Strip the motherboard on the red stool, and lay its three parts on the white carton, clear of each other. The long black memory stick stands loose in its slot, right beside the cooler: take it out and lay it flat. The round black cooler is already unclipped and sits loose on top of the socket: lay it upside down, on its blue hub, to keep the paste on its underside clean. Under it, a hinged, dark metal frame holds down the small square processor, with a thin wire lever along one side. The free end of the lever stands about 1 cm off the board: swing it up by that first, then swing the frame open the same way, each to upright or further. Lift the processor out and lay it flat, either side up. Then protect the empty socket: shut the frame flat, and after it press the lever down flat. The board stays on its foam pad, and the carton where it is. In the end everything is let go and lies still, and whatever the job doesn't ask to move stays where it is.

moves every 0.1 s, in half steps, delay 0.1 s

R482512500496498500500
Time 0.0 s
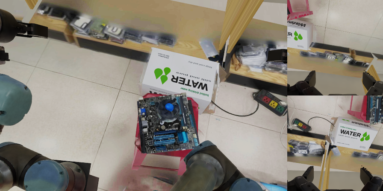C568 R601641339505588547400502507088 L422636355507586550400503508087

R465524501491498500500
R428548502482496500500
R406564503477494498500
R384580503472492498490
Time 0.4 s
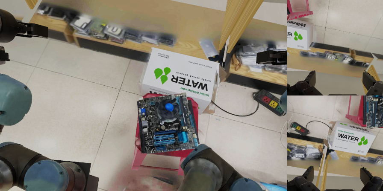C568 R593646339504591541400503505088 L422636355507586550400503508087

R381582502471492499490
R377584502471492499484
R377584502471492499493
R377586502471492499487
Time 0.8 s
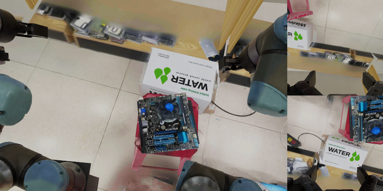C568 R571661339504597524400504499075 L422636355507586550400503508087

R379586503469492500493
R383588501470492501487
R386594499470492501493
R395604493470492501494
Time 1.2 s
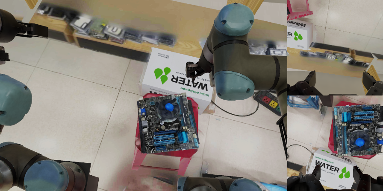C568 R549677339503600505400503494062 L422636355507586550400503508087

R401610492470492501500
R424616485472492502500
R443618483475492503500
R469594482479494503500
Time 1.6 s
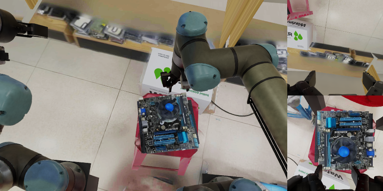C568 R533698337502599486401500488059 L422636355507586550400503508087

R482568486485496501500
R495532494494498501500
R498514496
hold
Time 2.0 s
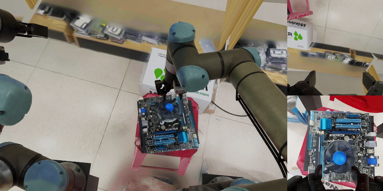C568 R530709335502598478401499486059 L422636355507586550400503508087

hold
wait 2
R495516489
R491532478
R489550472501498502495
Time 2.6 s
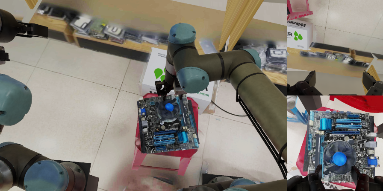C568 R529711334501598478401498486059 L422636355507586550400503508087

R489556472501498502495
R493548481501498502490
R497538488500500500494
R501518497500500500460
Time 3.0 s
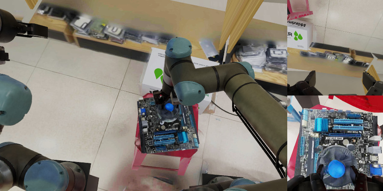C568 R528719330501598479401497485052 L422636355507586550400503508087

R499508498500500500460
R500500500500500500460
R500500500500500500465
R500500500500500500465
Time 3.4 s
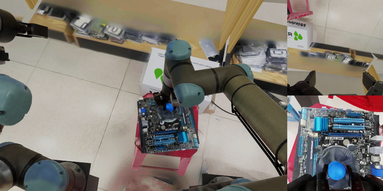C568 R528721329501598479401497485036 L422636355507586550400503508087

R500500500500500500465
R500484500
R500468500
R499440503
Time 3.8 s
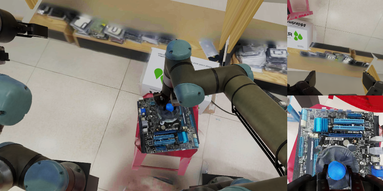C568 R528720329501598479401497485036 L422636355507586550400503508087

R499426503
R499432503
R500450500
R498476501
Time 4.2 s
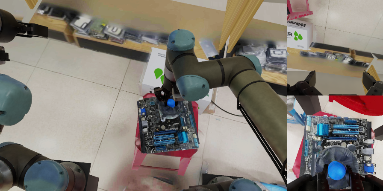C568 R528708329501598479401497485036 L422636355507586550400503508087

R499488503
hold
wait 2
R497490512494504510490 L520512499502510495500
R496484524488508517490 L538522501504518489500
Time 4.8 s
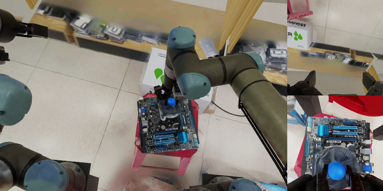C568 R528706329500598478401497485036 L422636355507586550400504508087

R494470543477514531490 L567540501508530480495
R492464553472518538490 L581546503511536477495
R492456562469520546490 L589554501516542474486
R491458560469520546490 L590552503517542476491
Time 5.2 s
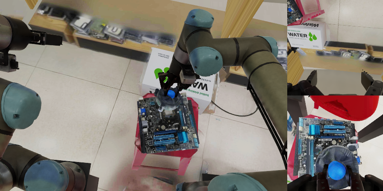C568 R527700337479592466403476496036 L434643355527581552405514527083

R491460560469520546490 L589554501522540476483
R492464562468520544490 L590552503522538476491
R492468562468520544490 L589554501525534474484
R492472562468520544490 L590552503526534476491
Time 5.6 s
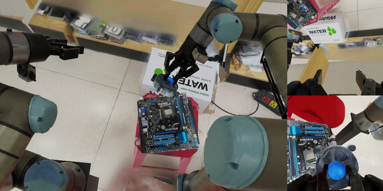C568 R525693348449573454415450515036 L451652356552568552418523553066

R492476562467520547490 L593550504530532475484
R493480563469520546490 L592548507533532475491
R493484563469520546490 L593548509534528475485
R493486563468520544490 L593544509535526476492
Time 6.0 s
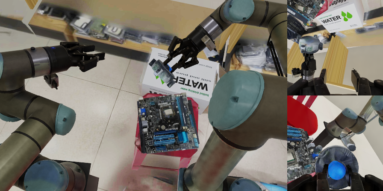C568 R523688359426544449435433537036 L468661357572547551435522572050

R493488563468520544490 L595542512536524474493
R493490563468520544490 L596538514536522474500
R496494551475516536490 L596534520539520475500
R497496539480512527490 L598526524539516475500
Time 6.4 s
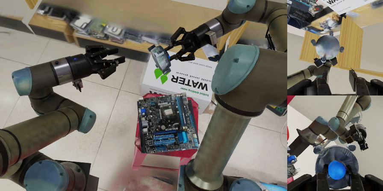C568 R522686371412511454461428558036 L485668359585522547449513585042

R500498518491506513490 L581516525533512477500
R500500509495502504490 L562508523526508481500
L531502514514504491500
L514502506505502497500
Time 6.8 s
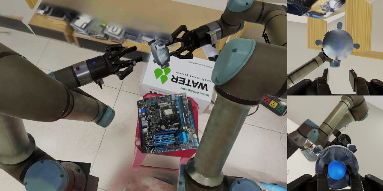C568 R522686374409500457470429564036 L499671363590501543457501590042

hold
hold
hold
L515500508503500501500
L532500516
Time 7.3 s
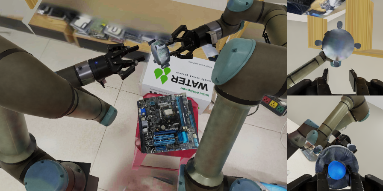C568 R522686374410500457469429564036 L500671364590500543457500590042

L554500525505500502500
L565500529507500501500
L565500529505500502500
L558502528
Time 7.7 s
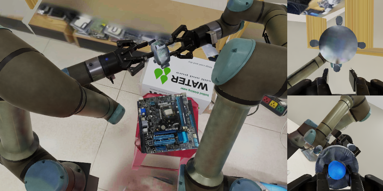C568 R522686374410500457469429564036 L509671368591500543457496590042

L546500522500500500494
L541502520500500500494
L523500511500500500460
L511502504500500500464
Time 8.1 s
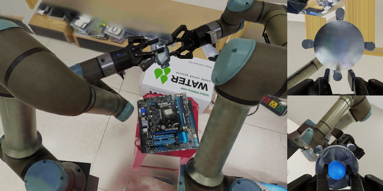C568 R522686374410500457469429564036 L517671372591500542458496590036

L500500500500500500465
L499500503500498500479
L497502504500498500483
L497500504500498500483
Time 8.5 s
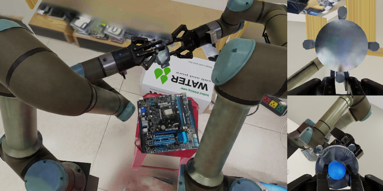C568 R522686375409501458470429564036 L518671372591500542458496591017

L497500504500498500483
L497500504
L497500504
L497500504
L497500504
L497500504
L497500504
L497500504
L497500504
R501500497500500500517 L497500504
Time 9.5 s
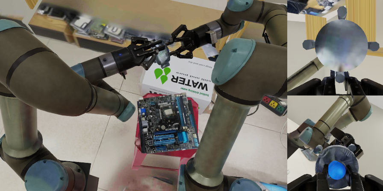C568 R522686375409501458469429564036 L518671372591499542458496591017

R501500497500500500517 L497500504
R501500497500500500517 L497500504
R501498497501500502513
hold
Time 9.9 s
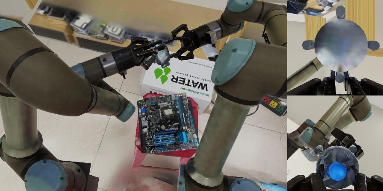C568 R522686374410501457469429564052 L518671372590500543457496590017

hold
hold
hold
R520500510 L508510516497500508490
R540500518 L516518534493500517490
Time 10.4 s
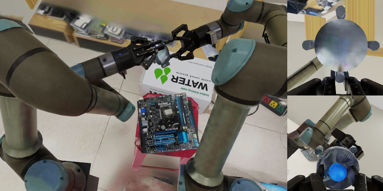C568 R522686374410500457470429564052 L518671372590500543457496590017

R573504527515500481500 L533536568486502531490
R593510526533498462500 L542548588480502541490
R606516504548496443500 L550568605477500549490
R604520481553492439500 L553576605476500552490
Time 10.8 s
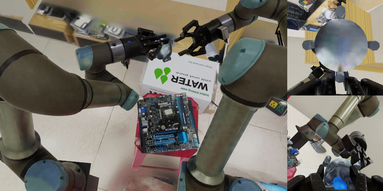C568 R535687378411519458459427554052 L524679385588523541458496591017

R592524447554490436493 L549590603476500552490
R582526430554488436493 L549598596474500552490
R569530413553484435489 L543612586474500552490
R564530412551482435495 L543616579473500555490
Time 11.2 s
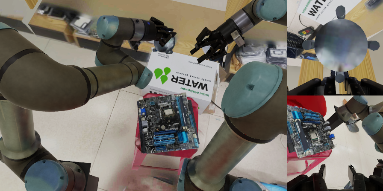C568 R552692369431565467428436526046 L533695404575557535459497591017

R561528411548480433491 L537628567473500555490
R561528411546478434494 L532632558475500554490
R559526414541478434491 L528638544474500552490
R557524419537478438495 L525642539474500552490
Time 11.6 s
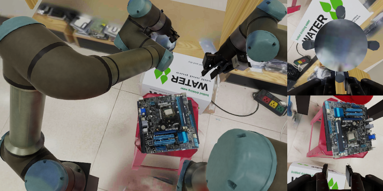C568 R564697352469594485405469499037 L539718416550584523460498592017

R542516440526484452494 L521646525475500554490
R530512457517488465500 L516648519475500554490
R513506481507494483500 L511648510476500552490
R503502492504496494500 L511648508476500547490
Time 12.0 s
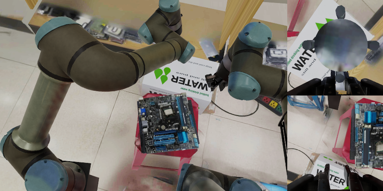C568 R571700342499600499401498487030 L542744421518598509460499592017

L512648506485500529490
L513648505492500515490
L512636503
L513622505
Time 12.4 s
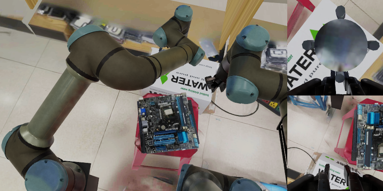C568 R571700341500600500401500486030 L544771422501600500460501592017

L508586503
L505560502
L503536501
L502532499
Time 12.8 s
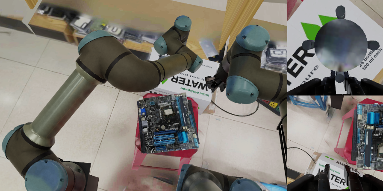C568 R571700341500600500401500486030 L546786423500600499460501592017

L501520497
L502510499
L502504499
L502504499
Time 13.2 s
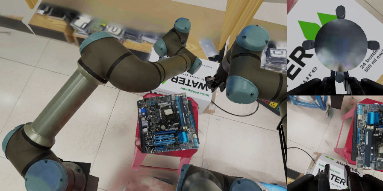C568 R571700341500600500401500486030 L546788423500600500460500592017

L501504497
L501504497
L501504497
L501504497
L501504497
L501504497
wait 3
L499502498500500500524
L499502498500500500524
L499502498500500500524
L498500501500500500516
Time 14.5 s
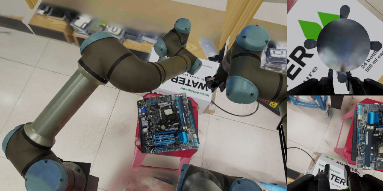C568 R571700341500600500401500486030 L546789423500600500460500592031

hold
hold
hold
R487504495 L500480500
R472506489 L500460500
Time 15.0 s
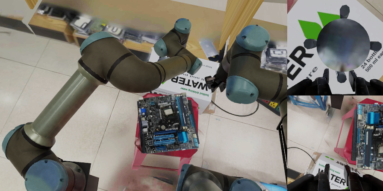C568 R571700341500600500401500485030 L546789423500600500460500592041

R444514476 L498418501
R424520468 L498388501
R405536459 L488364499
R401544456501502502500 L480358496
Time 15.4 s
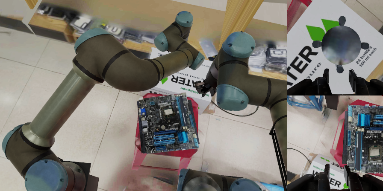C568 R560703337500600500401500485030 L545775422500600499460501592041

R415558461 L462360490500500500508
R432566470 L448366485502500499508
R464560484 L426380480502500499516
R480546492 L414388477502500499509
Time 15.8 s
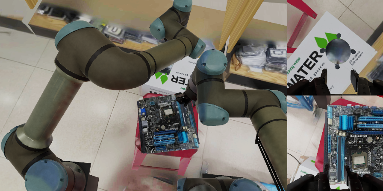C568 R546714330499600500401499486030 L538750420500600500460500592048

R496524497 L395408471500500500516
R497510499 L386420466500500500509
L374440465500500500516
L374448463502500499509
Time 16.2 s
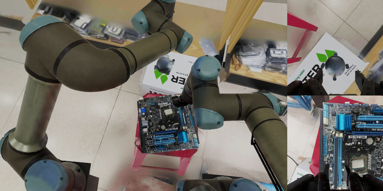C568 R544718329499600500401499486030 L519735414500600499460501592064

L369460463502500499516
L368464461500500500510
L367466464500500500515
L368466461500500500508
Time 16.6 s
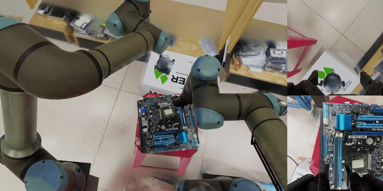C568 R544718330499600500401499486030 L495728407500600499460501592081

L368466461501500497506
L368466461
L368466461
L368466461
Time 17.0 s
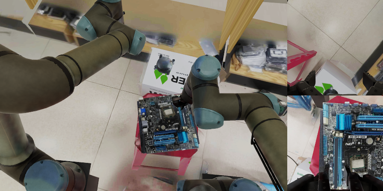C568 R544718330499600500401499486030 L470723400501600499460501592088

L375468462
L383470465
L415478475
L436484482
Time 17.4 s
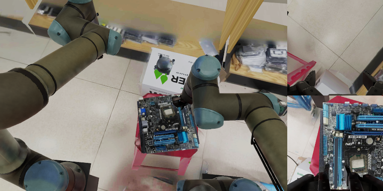C568 R544718330499600500401499486030 L448717393501600499460501592088

L472492492
L487494495
hold
hold
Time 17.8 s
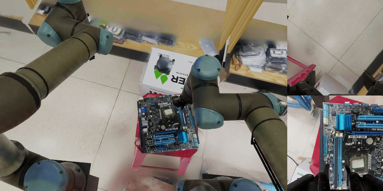C568 R544718330499600500401499486030 L442716392501600500460501592088

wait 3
R500520500
R500538500
R499552498
R499552498
R499546498500500500494
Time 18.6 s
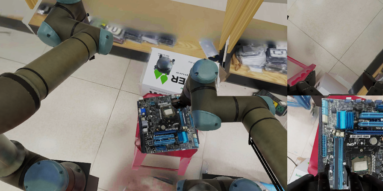C568 R544724330499600500401499486030 L442716392501600500460501592088

R499540498500500500494
R499522498500500500470
R501510497500500500475
R501500497500498500476
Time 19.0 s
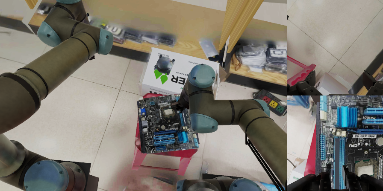C568 R544730330499600500401499486017 L442716392501600500460501592088

R499500498500498500492
R500500500500500500493
R500500500500500500493
R500500500500500500493
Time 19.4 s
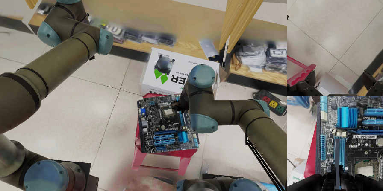C568 R544730330499600500401499486008 L442716392501600500460501592088

R500486500
R500472500
R500448500
R500438500
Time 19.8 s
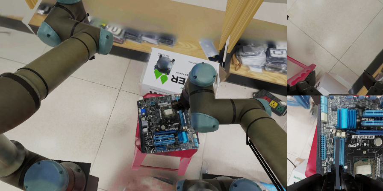C568 R544727330499600500401499486008 L442716392501600500460501592088

R500438500
R500450500
R500472500
R501488502
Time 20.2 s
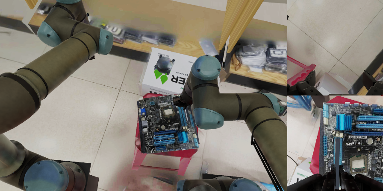C568 R544718329499600500401499486008 L442716392501600500460501592088

hold
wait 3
R503498521501500502493
R508496540
R515492582503506512493
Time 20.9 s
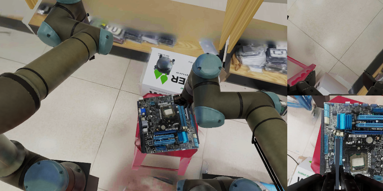C568 R545717332499600501401499486008 L442716392501600500460501592088

R521490608506510522493
R527488634506514531493
R527488638506514531493
R528492642504514531493
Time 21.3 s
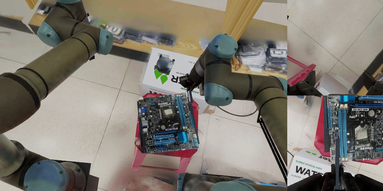C568 R549715352485599504401486492008 L442716392501600500460501592088

R528498642504514531493
R530512641505514533493
R528526637502514532493
R526554627502514532493
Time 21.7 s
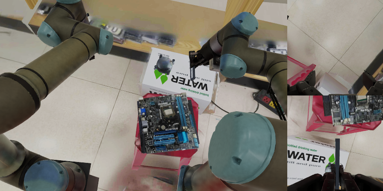C568 R554715378466594509406466500008 L442716392501600500460501592088

R524572619500514533493
R523600598500514533493
R520612583500512533493
R514630557500512533493
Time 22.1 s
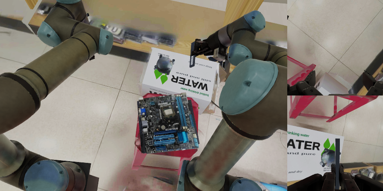C568 R559729399449585514415447508008 L442716392501600500460501592088

R511636546500512533493
R508642525499512534493
R506644517499510534493
R505644506498508528493
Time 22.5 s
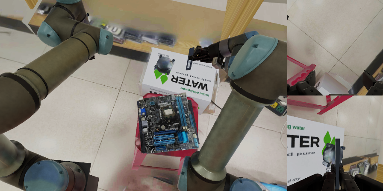C568 R561754406433572518429431514008 L442716392501600500460501592088

R505646506499506521493
R504632505498502510493
R504620505
R502584504
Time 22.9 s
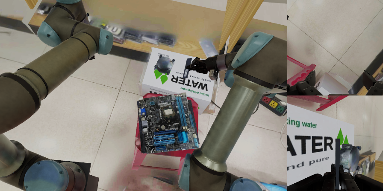C568 R562779408426564520438423516008 L442716392501600500460501592088

R500560500
R500534500
R499528498
R500516500
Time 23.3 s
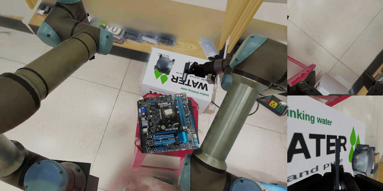C568 R562790408426564519438423516008 L442716392501600500460501592088

R500508500
hold
hold
hold
R497498499500500500514
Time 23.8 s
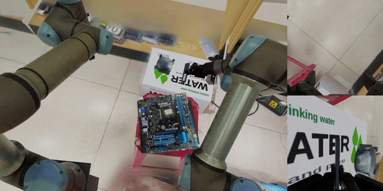C568 R562791408426564519438423516008 L442716392501600500460501592088

R496496500
R499494498500500500511
R504490498
R513486496
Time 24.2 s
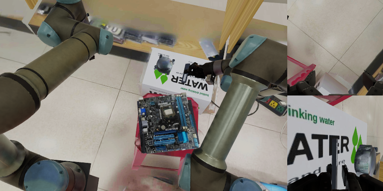C568 R562791408426564519438423517021 L442716392501600500460501592088

R521484497
R526472494
R526462494
R524456495
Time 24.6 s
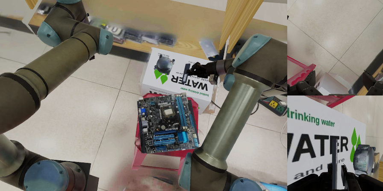C568 R566788407426564519438423517019 L442716392501600500460501592088

R521458497
R513472498
R506486499
hold
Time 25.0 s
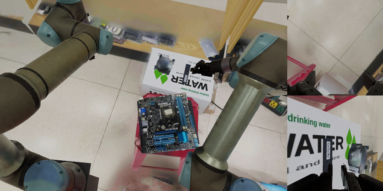C568 R569782406426564519438423517019 L442716392501600500460501592088

hold
R496476497
R494456496
R490412494488514499500
R485386492474526497500
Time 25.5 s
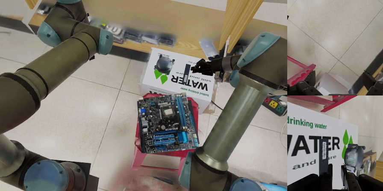C568 R569777406426564519438424518019 L442716392501600500460501592088

R484360490460544495500
R481356489454550496500
R482352486454558496495
R480352485454558496495
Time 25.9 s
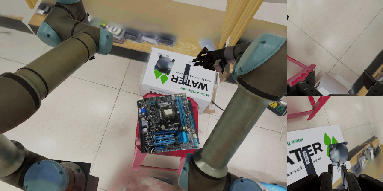C568 R566752404433571522446434551019 L442716392501600500460501592088

R478356477456560497492
R475358470457562498500
R469368449462564499495
R463374433463566498500
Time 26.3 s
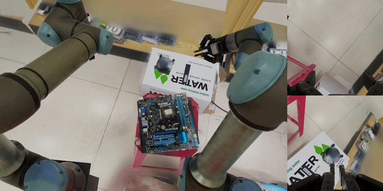C568 R562726399444579525471454584012 L442716392501600500460501592088

R454396409464566499495
R449414394466566499500
R445446376469568500495
R446464369471570500500
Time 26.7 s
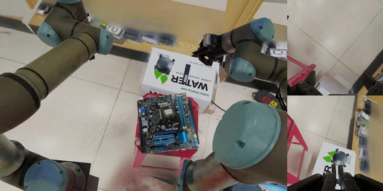C568 R554708382456586527510475596007 L442716392501600500460501592088

R446490364474572501495
R448500363477570502500
R447512361480570501500
R447514361481572502500
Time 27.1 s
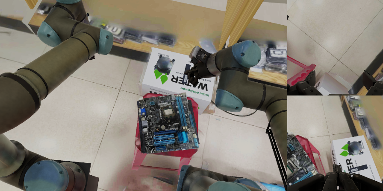C568 R545705357469590530552490585002 L442716392501600500460501592088

R448522363484574503500
R448526365487574504500
R449540367490570503499
R449548371493566503499
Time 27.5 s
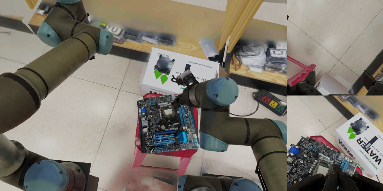C568 R535709332482593532585499552002 L442716392501600500460501592088

R458570389496544502499
R464582406498524501499
R479578443
R487562468
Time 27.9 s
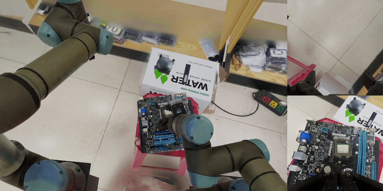C568 R528722313490593534596500529002 L442716392501600500460501592088

R496534491
R497516495
hold
hold
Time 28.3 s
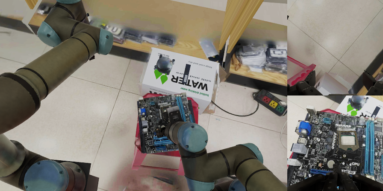C568 R527728310490594534596500528002 L442716392501600500460501592088

hold
R495510509
R493518521498500501499
R492524526
R492518526
R492516520
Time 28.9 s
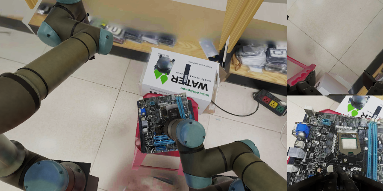C568 R526731314490594533596501528002 L442716392501600500460501592088

R492514520
R494508512
R498502505
R499490503
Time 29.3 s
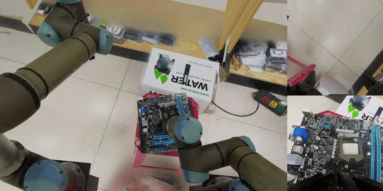C568 R525733316489594533596501528002 L442716392501600500460501592088

R498482505
R497472512
R496468515
R492464528
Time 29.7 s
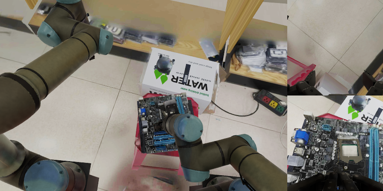C568 R525730317489594533596501528002 L442716392501600500460501592088

R489462537
R484466550
R483470557
R481482562
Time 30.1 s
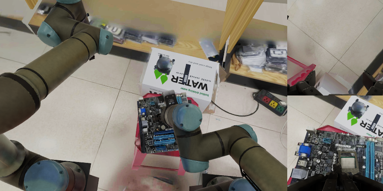C568 R523724325489594533596501528002 L442716392501600500460501592088

R481492562
R483504553
R485508547
R491506527
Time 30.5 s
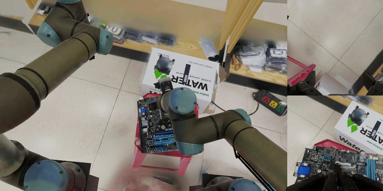C568 R520722335489594533596501528002 L442716392501600500460501592088

R495502513
hold
hold
hold
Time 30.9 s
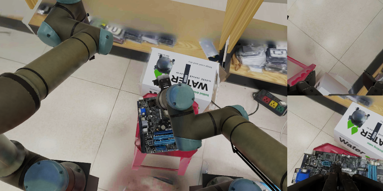C568 R519723338489594533596501528002 L442716392501600500460501592088

hold
R509498487
R516496474
R533494449
R542492435
R548500428
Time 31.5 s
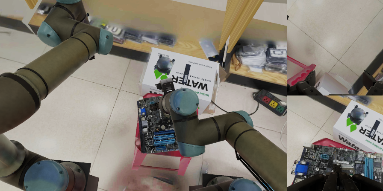C568 R523722332490594533596501528002 L442716392501600500460501592088

R543508433
R535526443
R530534452
R521538465
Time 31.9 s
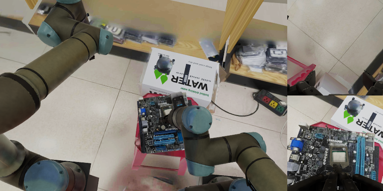C568 R530724320490594533596501528002 L442716392501600500460501592088

R518532473
R509518487
R504508494
hold
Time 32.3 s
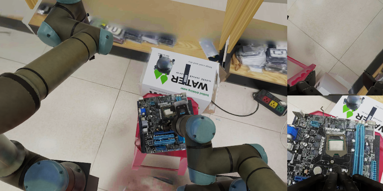C568 R533729316490594533596501528002 L442716392501600500460501592088

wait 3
R497506508
R496512515
R493516519
R494516516
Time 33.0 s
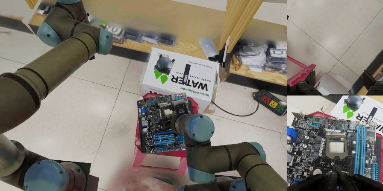C568 R532731318489594533596501528002 L442716392501600500460501592088

R495514513
R497512512
R497506508
R499502503
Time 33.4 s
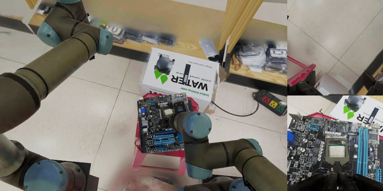C568 R531733320489594533596501528002 L442716392501600500460501592088

R499492503
R500484504
R498476510
R497474512
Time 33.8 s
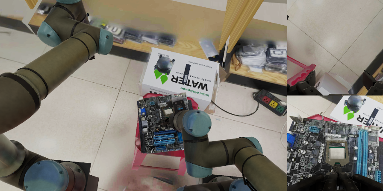C568 R531731321489594533596501528002 L442716392501600500460501592088

R493472521
R492470528
R490470538
R490474543
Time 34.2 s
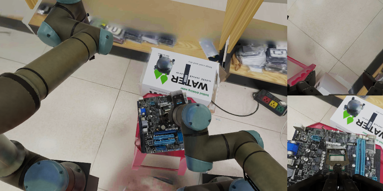C568 R530726325489594533596501528002 L442716392501600500460501592088

R486484549
R486490549
R486498545496498500499
R489502537492498497499
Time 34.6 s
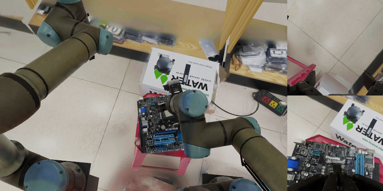C568 R527723334489594533596501528002 L442716392501600500460501592088

R494504520493500499499
R499502507
hold
hold
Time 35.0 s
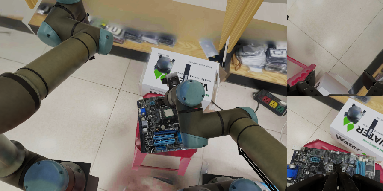C568 R526723338490595530596501528002 L442716392501600500460501592088

hold
R504498485489500496514
R510494471479498493510
R515498457466498490530
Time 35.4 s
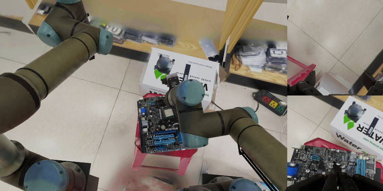C568 R527723336491596526596502528007 L442716392501600500460501592088

R516508455462498490519
R513520463466500490533
R508526472473500491522
R504520485486500494514
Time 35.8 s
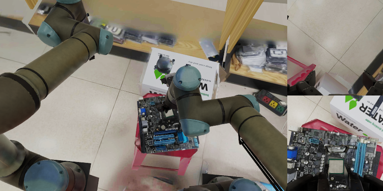C568 R529725328497600504596502529036 L442716392501600500460501592088

R502508495492500497505
hold
hold
hold
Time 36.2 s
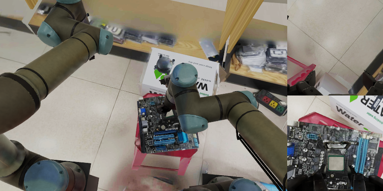C568 R530727327499600499596501528046 L442716392501600500460501592088

hold
R499514503
R499528503
R498534501
R500528500
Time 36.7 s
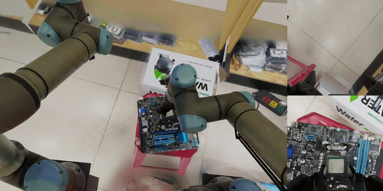C568 R530730328499600499596501528046 L442716392501600500460501592088

R500522500
R499520498
R499512498500500500460
R499504498500500500460
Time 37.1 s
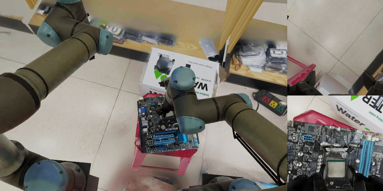C568 R530734328499600499596501528046 L442716392501600500460501592088

R499500498500500500460
R499500498500500500465
R499500498500500500465
R499500498500500500465
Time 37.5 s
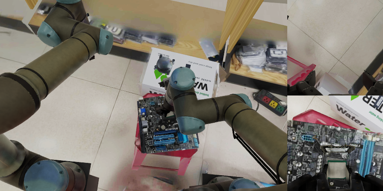C568 R530734328499600499596501528036 L442716392501600500460501592088

R501488497
R501476497
R501460497
R502452499
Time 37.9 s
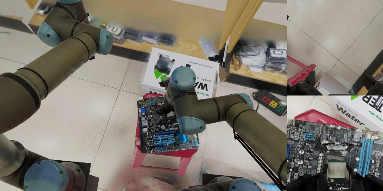C568 R530731327499600499596501528036 L442716392501600500460501592088

R503432496
R502418495
R502424495
R502444495
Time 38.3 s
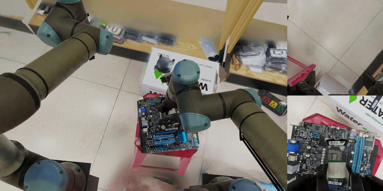C568 R530719326499600499596501528036 L442716392501600500460501592088

R502472499
R501488502
hold
hold
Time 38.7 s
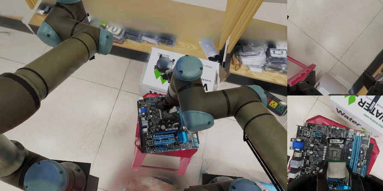C568 R530714325499600499596501528036 L442716392501600500460501592088

hold
R510498520
R520496537
R539494572
R552494595
R565494617
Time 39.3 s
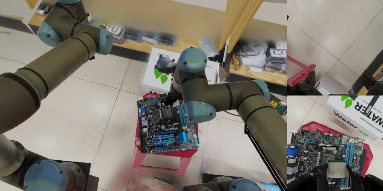C568 R535713334499600499596501528036 L442716392501600500460501592088

R568492623
R571494628
R570496626
R571508624
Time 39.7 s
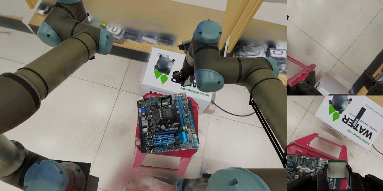C568 R547712357499600499596501528036 L442716392501600500460501592088

R572518621
R572538618
R571552615
R566576601
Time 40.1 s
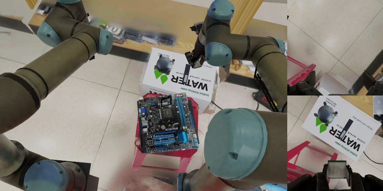C568 R560716379499600499596501528036 L442716392501600500460501592088

R563592590
R553614568
R547622557
R538634537501500497490
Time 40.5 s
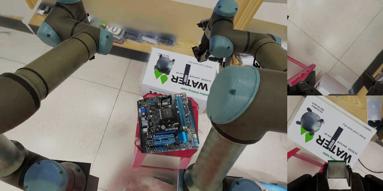C568 R570734395499600499596501528036 L442716392501600500460501592088

R534638528
R526644512
R523644507
R521644501
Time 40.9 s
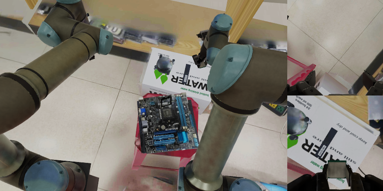C568 R576759400500600500596500528036 L442716392501600500460501592088

R521646501
R519632502
R517616503
R512580501
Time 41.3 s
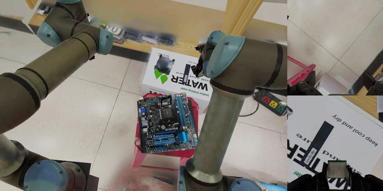C568 R580784400500600500596500528036 L442716392501600500460501592088

R507556501
R503532501
R502528499
R502516499
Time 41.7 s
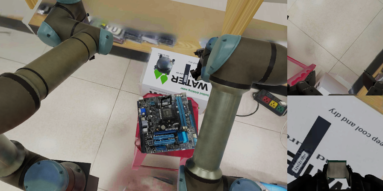C568 R581794401500600500596500528036 L442716392501600500460501592088

R502508499
R500500500
R500500500
R500500496
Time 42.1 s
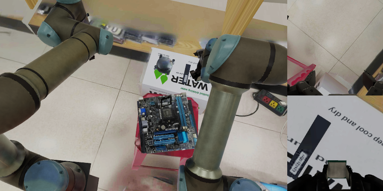C568 R581795401500600500596500528036 L442716392501600500460501592088

R500500496
hold
hold
hold
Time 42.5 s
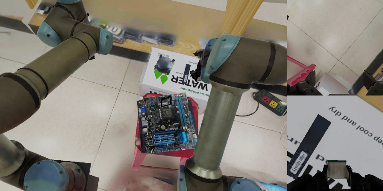C568 R581795401500600500596500528036 L442716392501600500460501592088

hold
hold
R499500498500500500515
R499500498500500500515
R500500500500500500515
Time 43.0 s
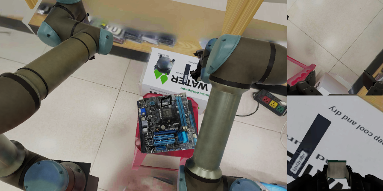C568 R581795400500600500596500528037 L442716392501600500460501592088

R500500500500500500513
hold
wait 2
R496478502
R493456499
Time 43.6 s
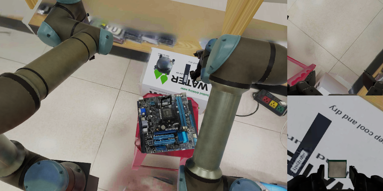C568 R581795400500600500596500528051 L442716392501600500460501592088

R487412495
R484386494
R481360493500500500492
R479356493500500500492
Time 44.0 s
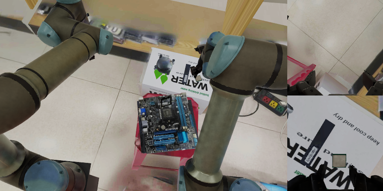C568 R579779399500600500596500528051 L442716392501600500460501592088

R478352491500500500484
R478352491500500500491
R478352491500500500485
R476352492501500502492
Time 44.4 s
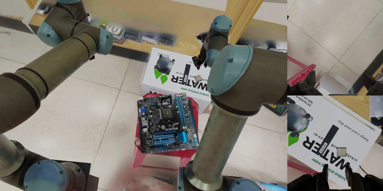C568 R575752397500600499596501528035 L442716392501600500460501592088

R472352487501500502486
R469354482501500502492
R458360469500500500486
R450366460502500499492
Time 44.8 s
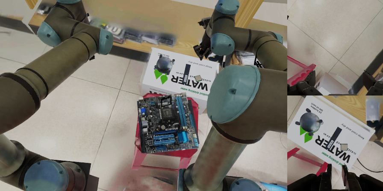C568 R570726394499600499596501528021 L442716392501600500460501592088

R434380441502500499485
R427394431502500499492
R415422412500500500487
R408442402500500500493
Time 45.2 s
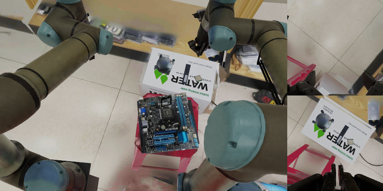C568 R558705383499600500596501528007 L442716392501600500460501592088

R403470391500500500495
R401486390
R402512389
R404524393
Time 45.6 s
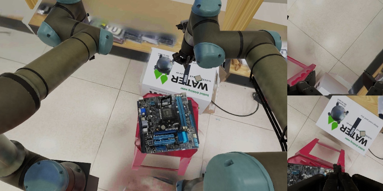C568 R541700364499600499596501528000 L442716392501600500460501592088

R418554408
R433572426
R461574456
R478562477
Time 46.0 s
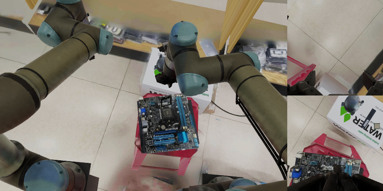C568 R527709348500600500596501528000 L442716392501600500460501592088

R493534495
R496514497
hold
hold
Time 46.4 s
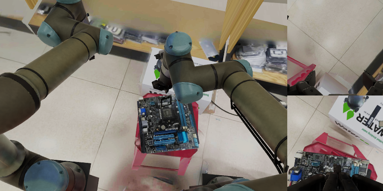C568 R525715346500600500596501528000 L442716392501600500460501592088

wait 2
R497522499
R497542499
R502544486
R507530472
R512510452504500503500
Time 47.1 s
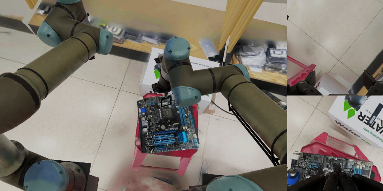C568 R525721345499600500596501528000 L442716392501600500460501592088

R517502443509500505500
R519506438516500506500
R518520440520500506500
R514534451523500507500
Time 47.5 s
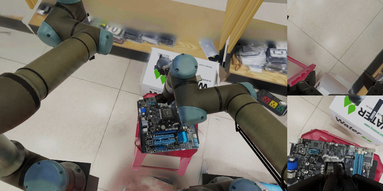C568 R528723334497600506596501528000 L442716392501600500460501592088

R512542461523500507500
R508540474516500506500
R504532485511500504500
R502524495
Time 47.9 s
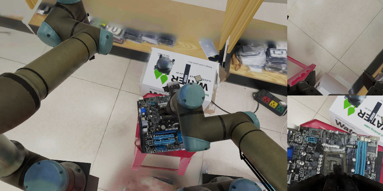C568 R530730328493598519596501528000 L442716392501600500460501592088

R502524495
R501514497
R499506498
hold
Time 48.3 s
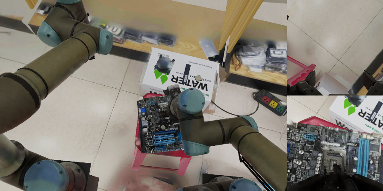C568 R530733327493598520596501528000 L442716392501600500460501592088

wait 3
R499482498497500499500
R497462499495500498500
R493426508489500496500
R488408517487500495500
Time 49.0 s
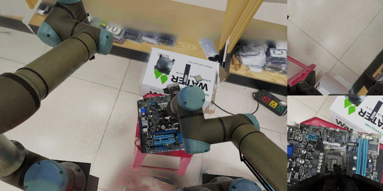C568 R530729327493598517596501528000 L442716392501600500460501592088

R470410548479500493500
R456426570472500492500
R447460583477498493500
R448480576487500495500
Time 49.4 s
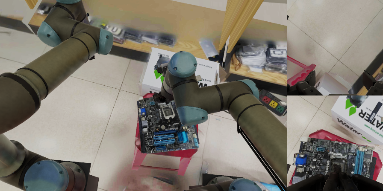C568 R524714336498600503596501528000 L442716392501600500460501592088

R458516556
R467534542
R485554516
R495556503
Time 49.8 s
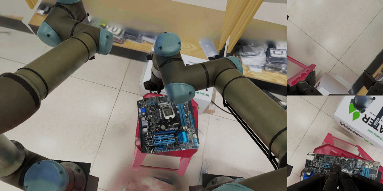C568 R517716346499600500596501528000 L442716392501600500460501592088

R508532476
R512504461
R518486445504500500500
R522490439508500503500
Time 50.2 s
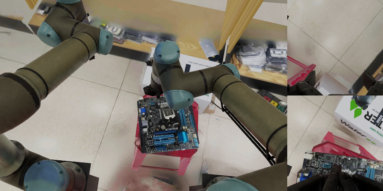C568 R517721341499600500596501528000 L442716392501600500460501592088

R522504436513500505500
R519514438518500505500
R517528443520500506500
R515534448520500506500
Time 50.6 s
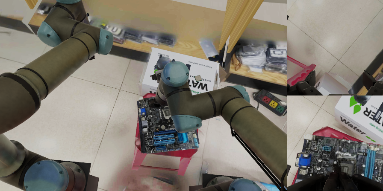C568 R521722330496600508596501528000 L442716392501600500460501592088

R513538463516500506500
R508536472515500504500
R506530484510500502500
R504524489
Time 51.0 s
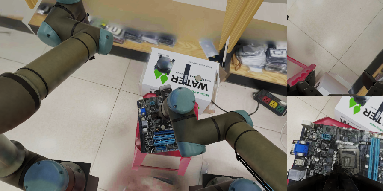C568 R523729323493598519596501528000 L442716392501600500460501592088

R503520496
R502520495
R503512496
R501506497
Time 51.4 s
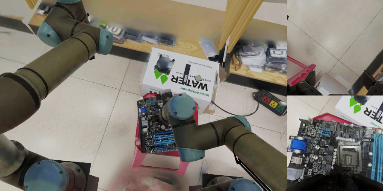C568 R523732322493598520596501528000 L442716392501600500460501592088

hold
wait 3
R505480496
R505460493
R510434480504500503525
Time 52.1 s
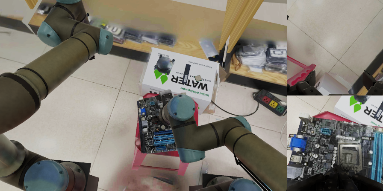C568 R524731321493598520596501528000 L442716392501600500460501592088

R516426468508500503525
R526412448516500506540
R533406435520500506540
R529422444518500505540
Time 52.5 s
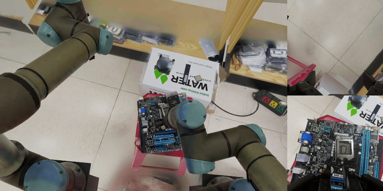C568 R527717314491596526596501528031 L442716392501600500460501592088

R520444459512500503540
R508476480505500502538
R505488491504500503525
R500500500500500500513
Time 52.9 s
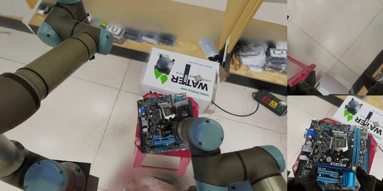C568 R530708307490594533596501528081 L442716392501600500460501592088

hold
hold
hold
hold
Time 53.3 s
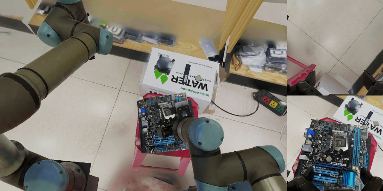C568 R531708307490594533596501528088 L442716392501600500460501592088

hold
hold
hold
hold
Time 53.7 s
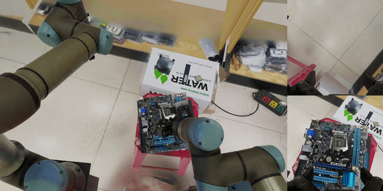C568 R531708307490594533596501528088 L442716392501600500460501592088

hold
hold
hold
hold
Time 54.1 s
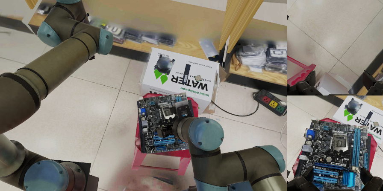C568 R531708307490594533596501528088 L442716392501600500460501592088

hold
hold
hold
hold
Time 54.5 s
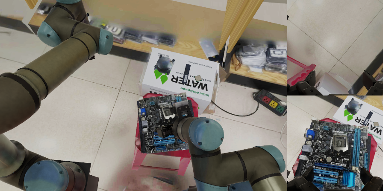C568 R531708307490594533596501528088 L442716392501600500460501592088

done
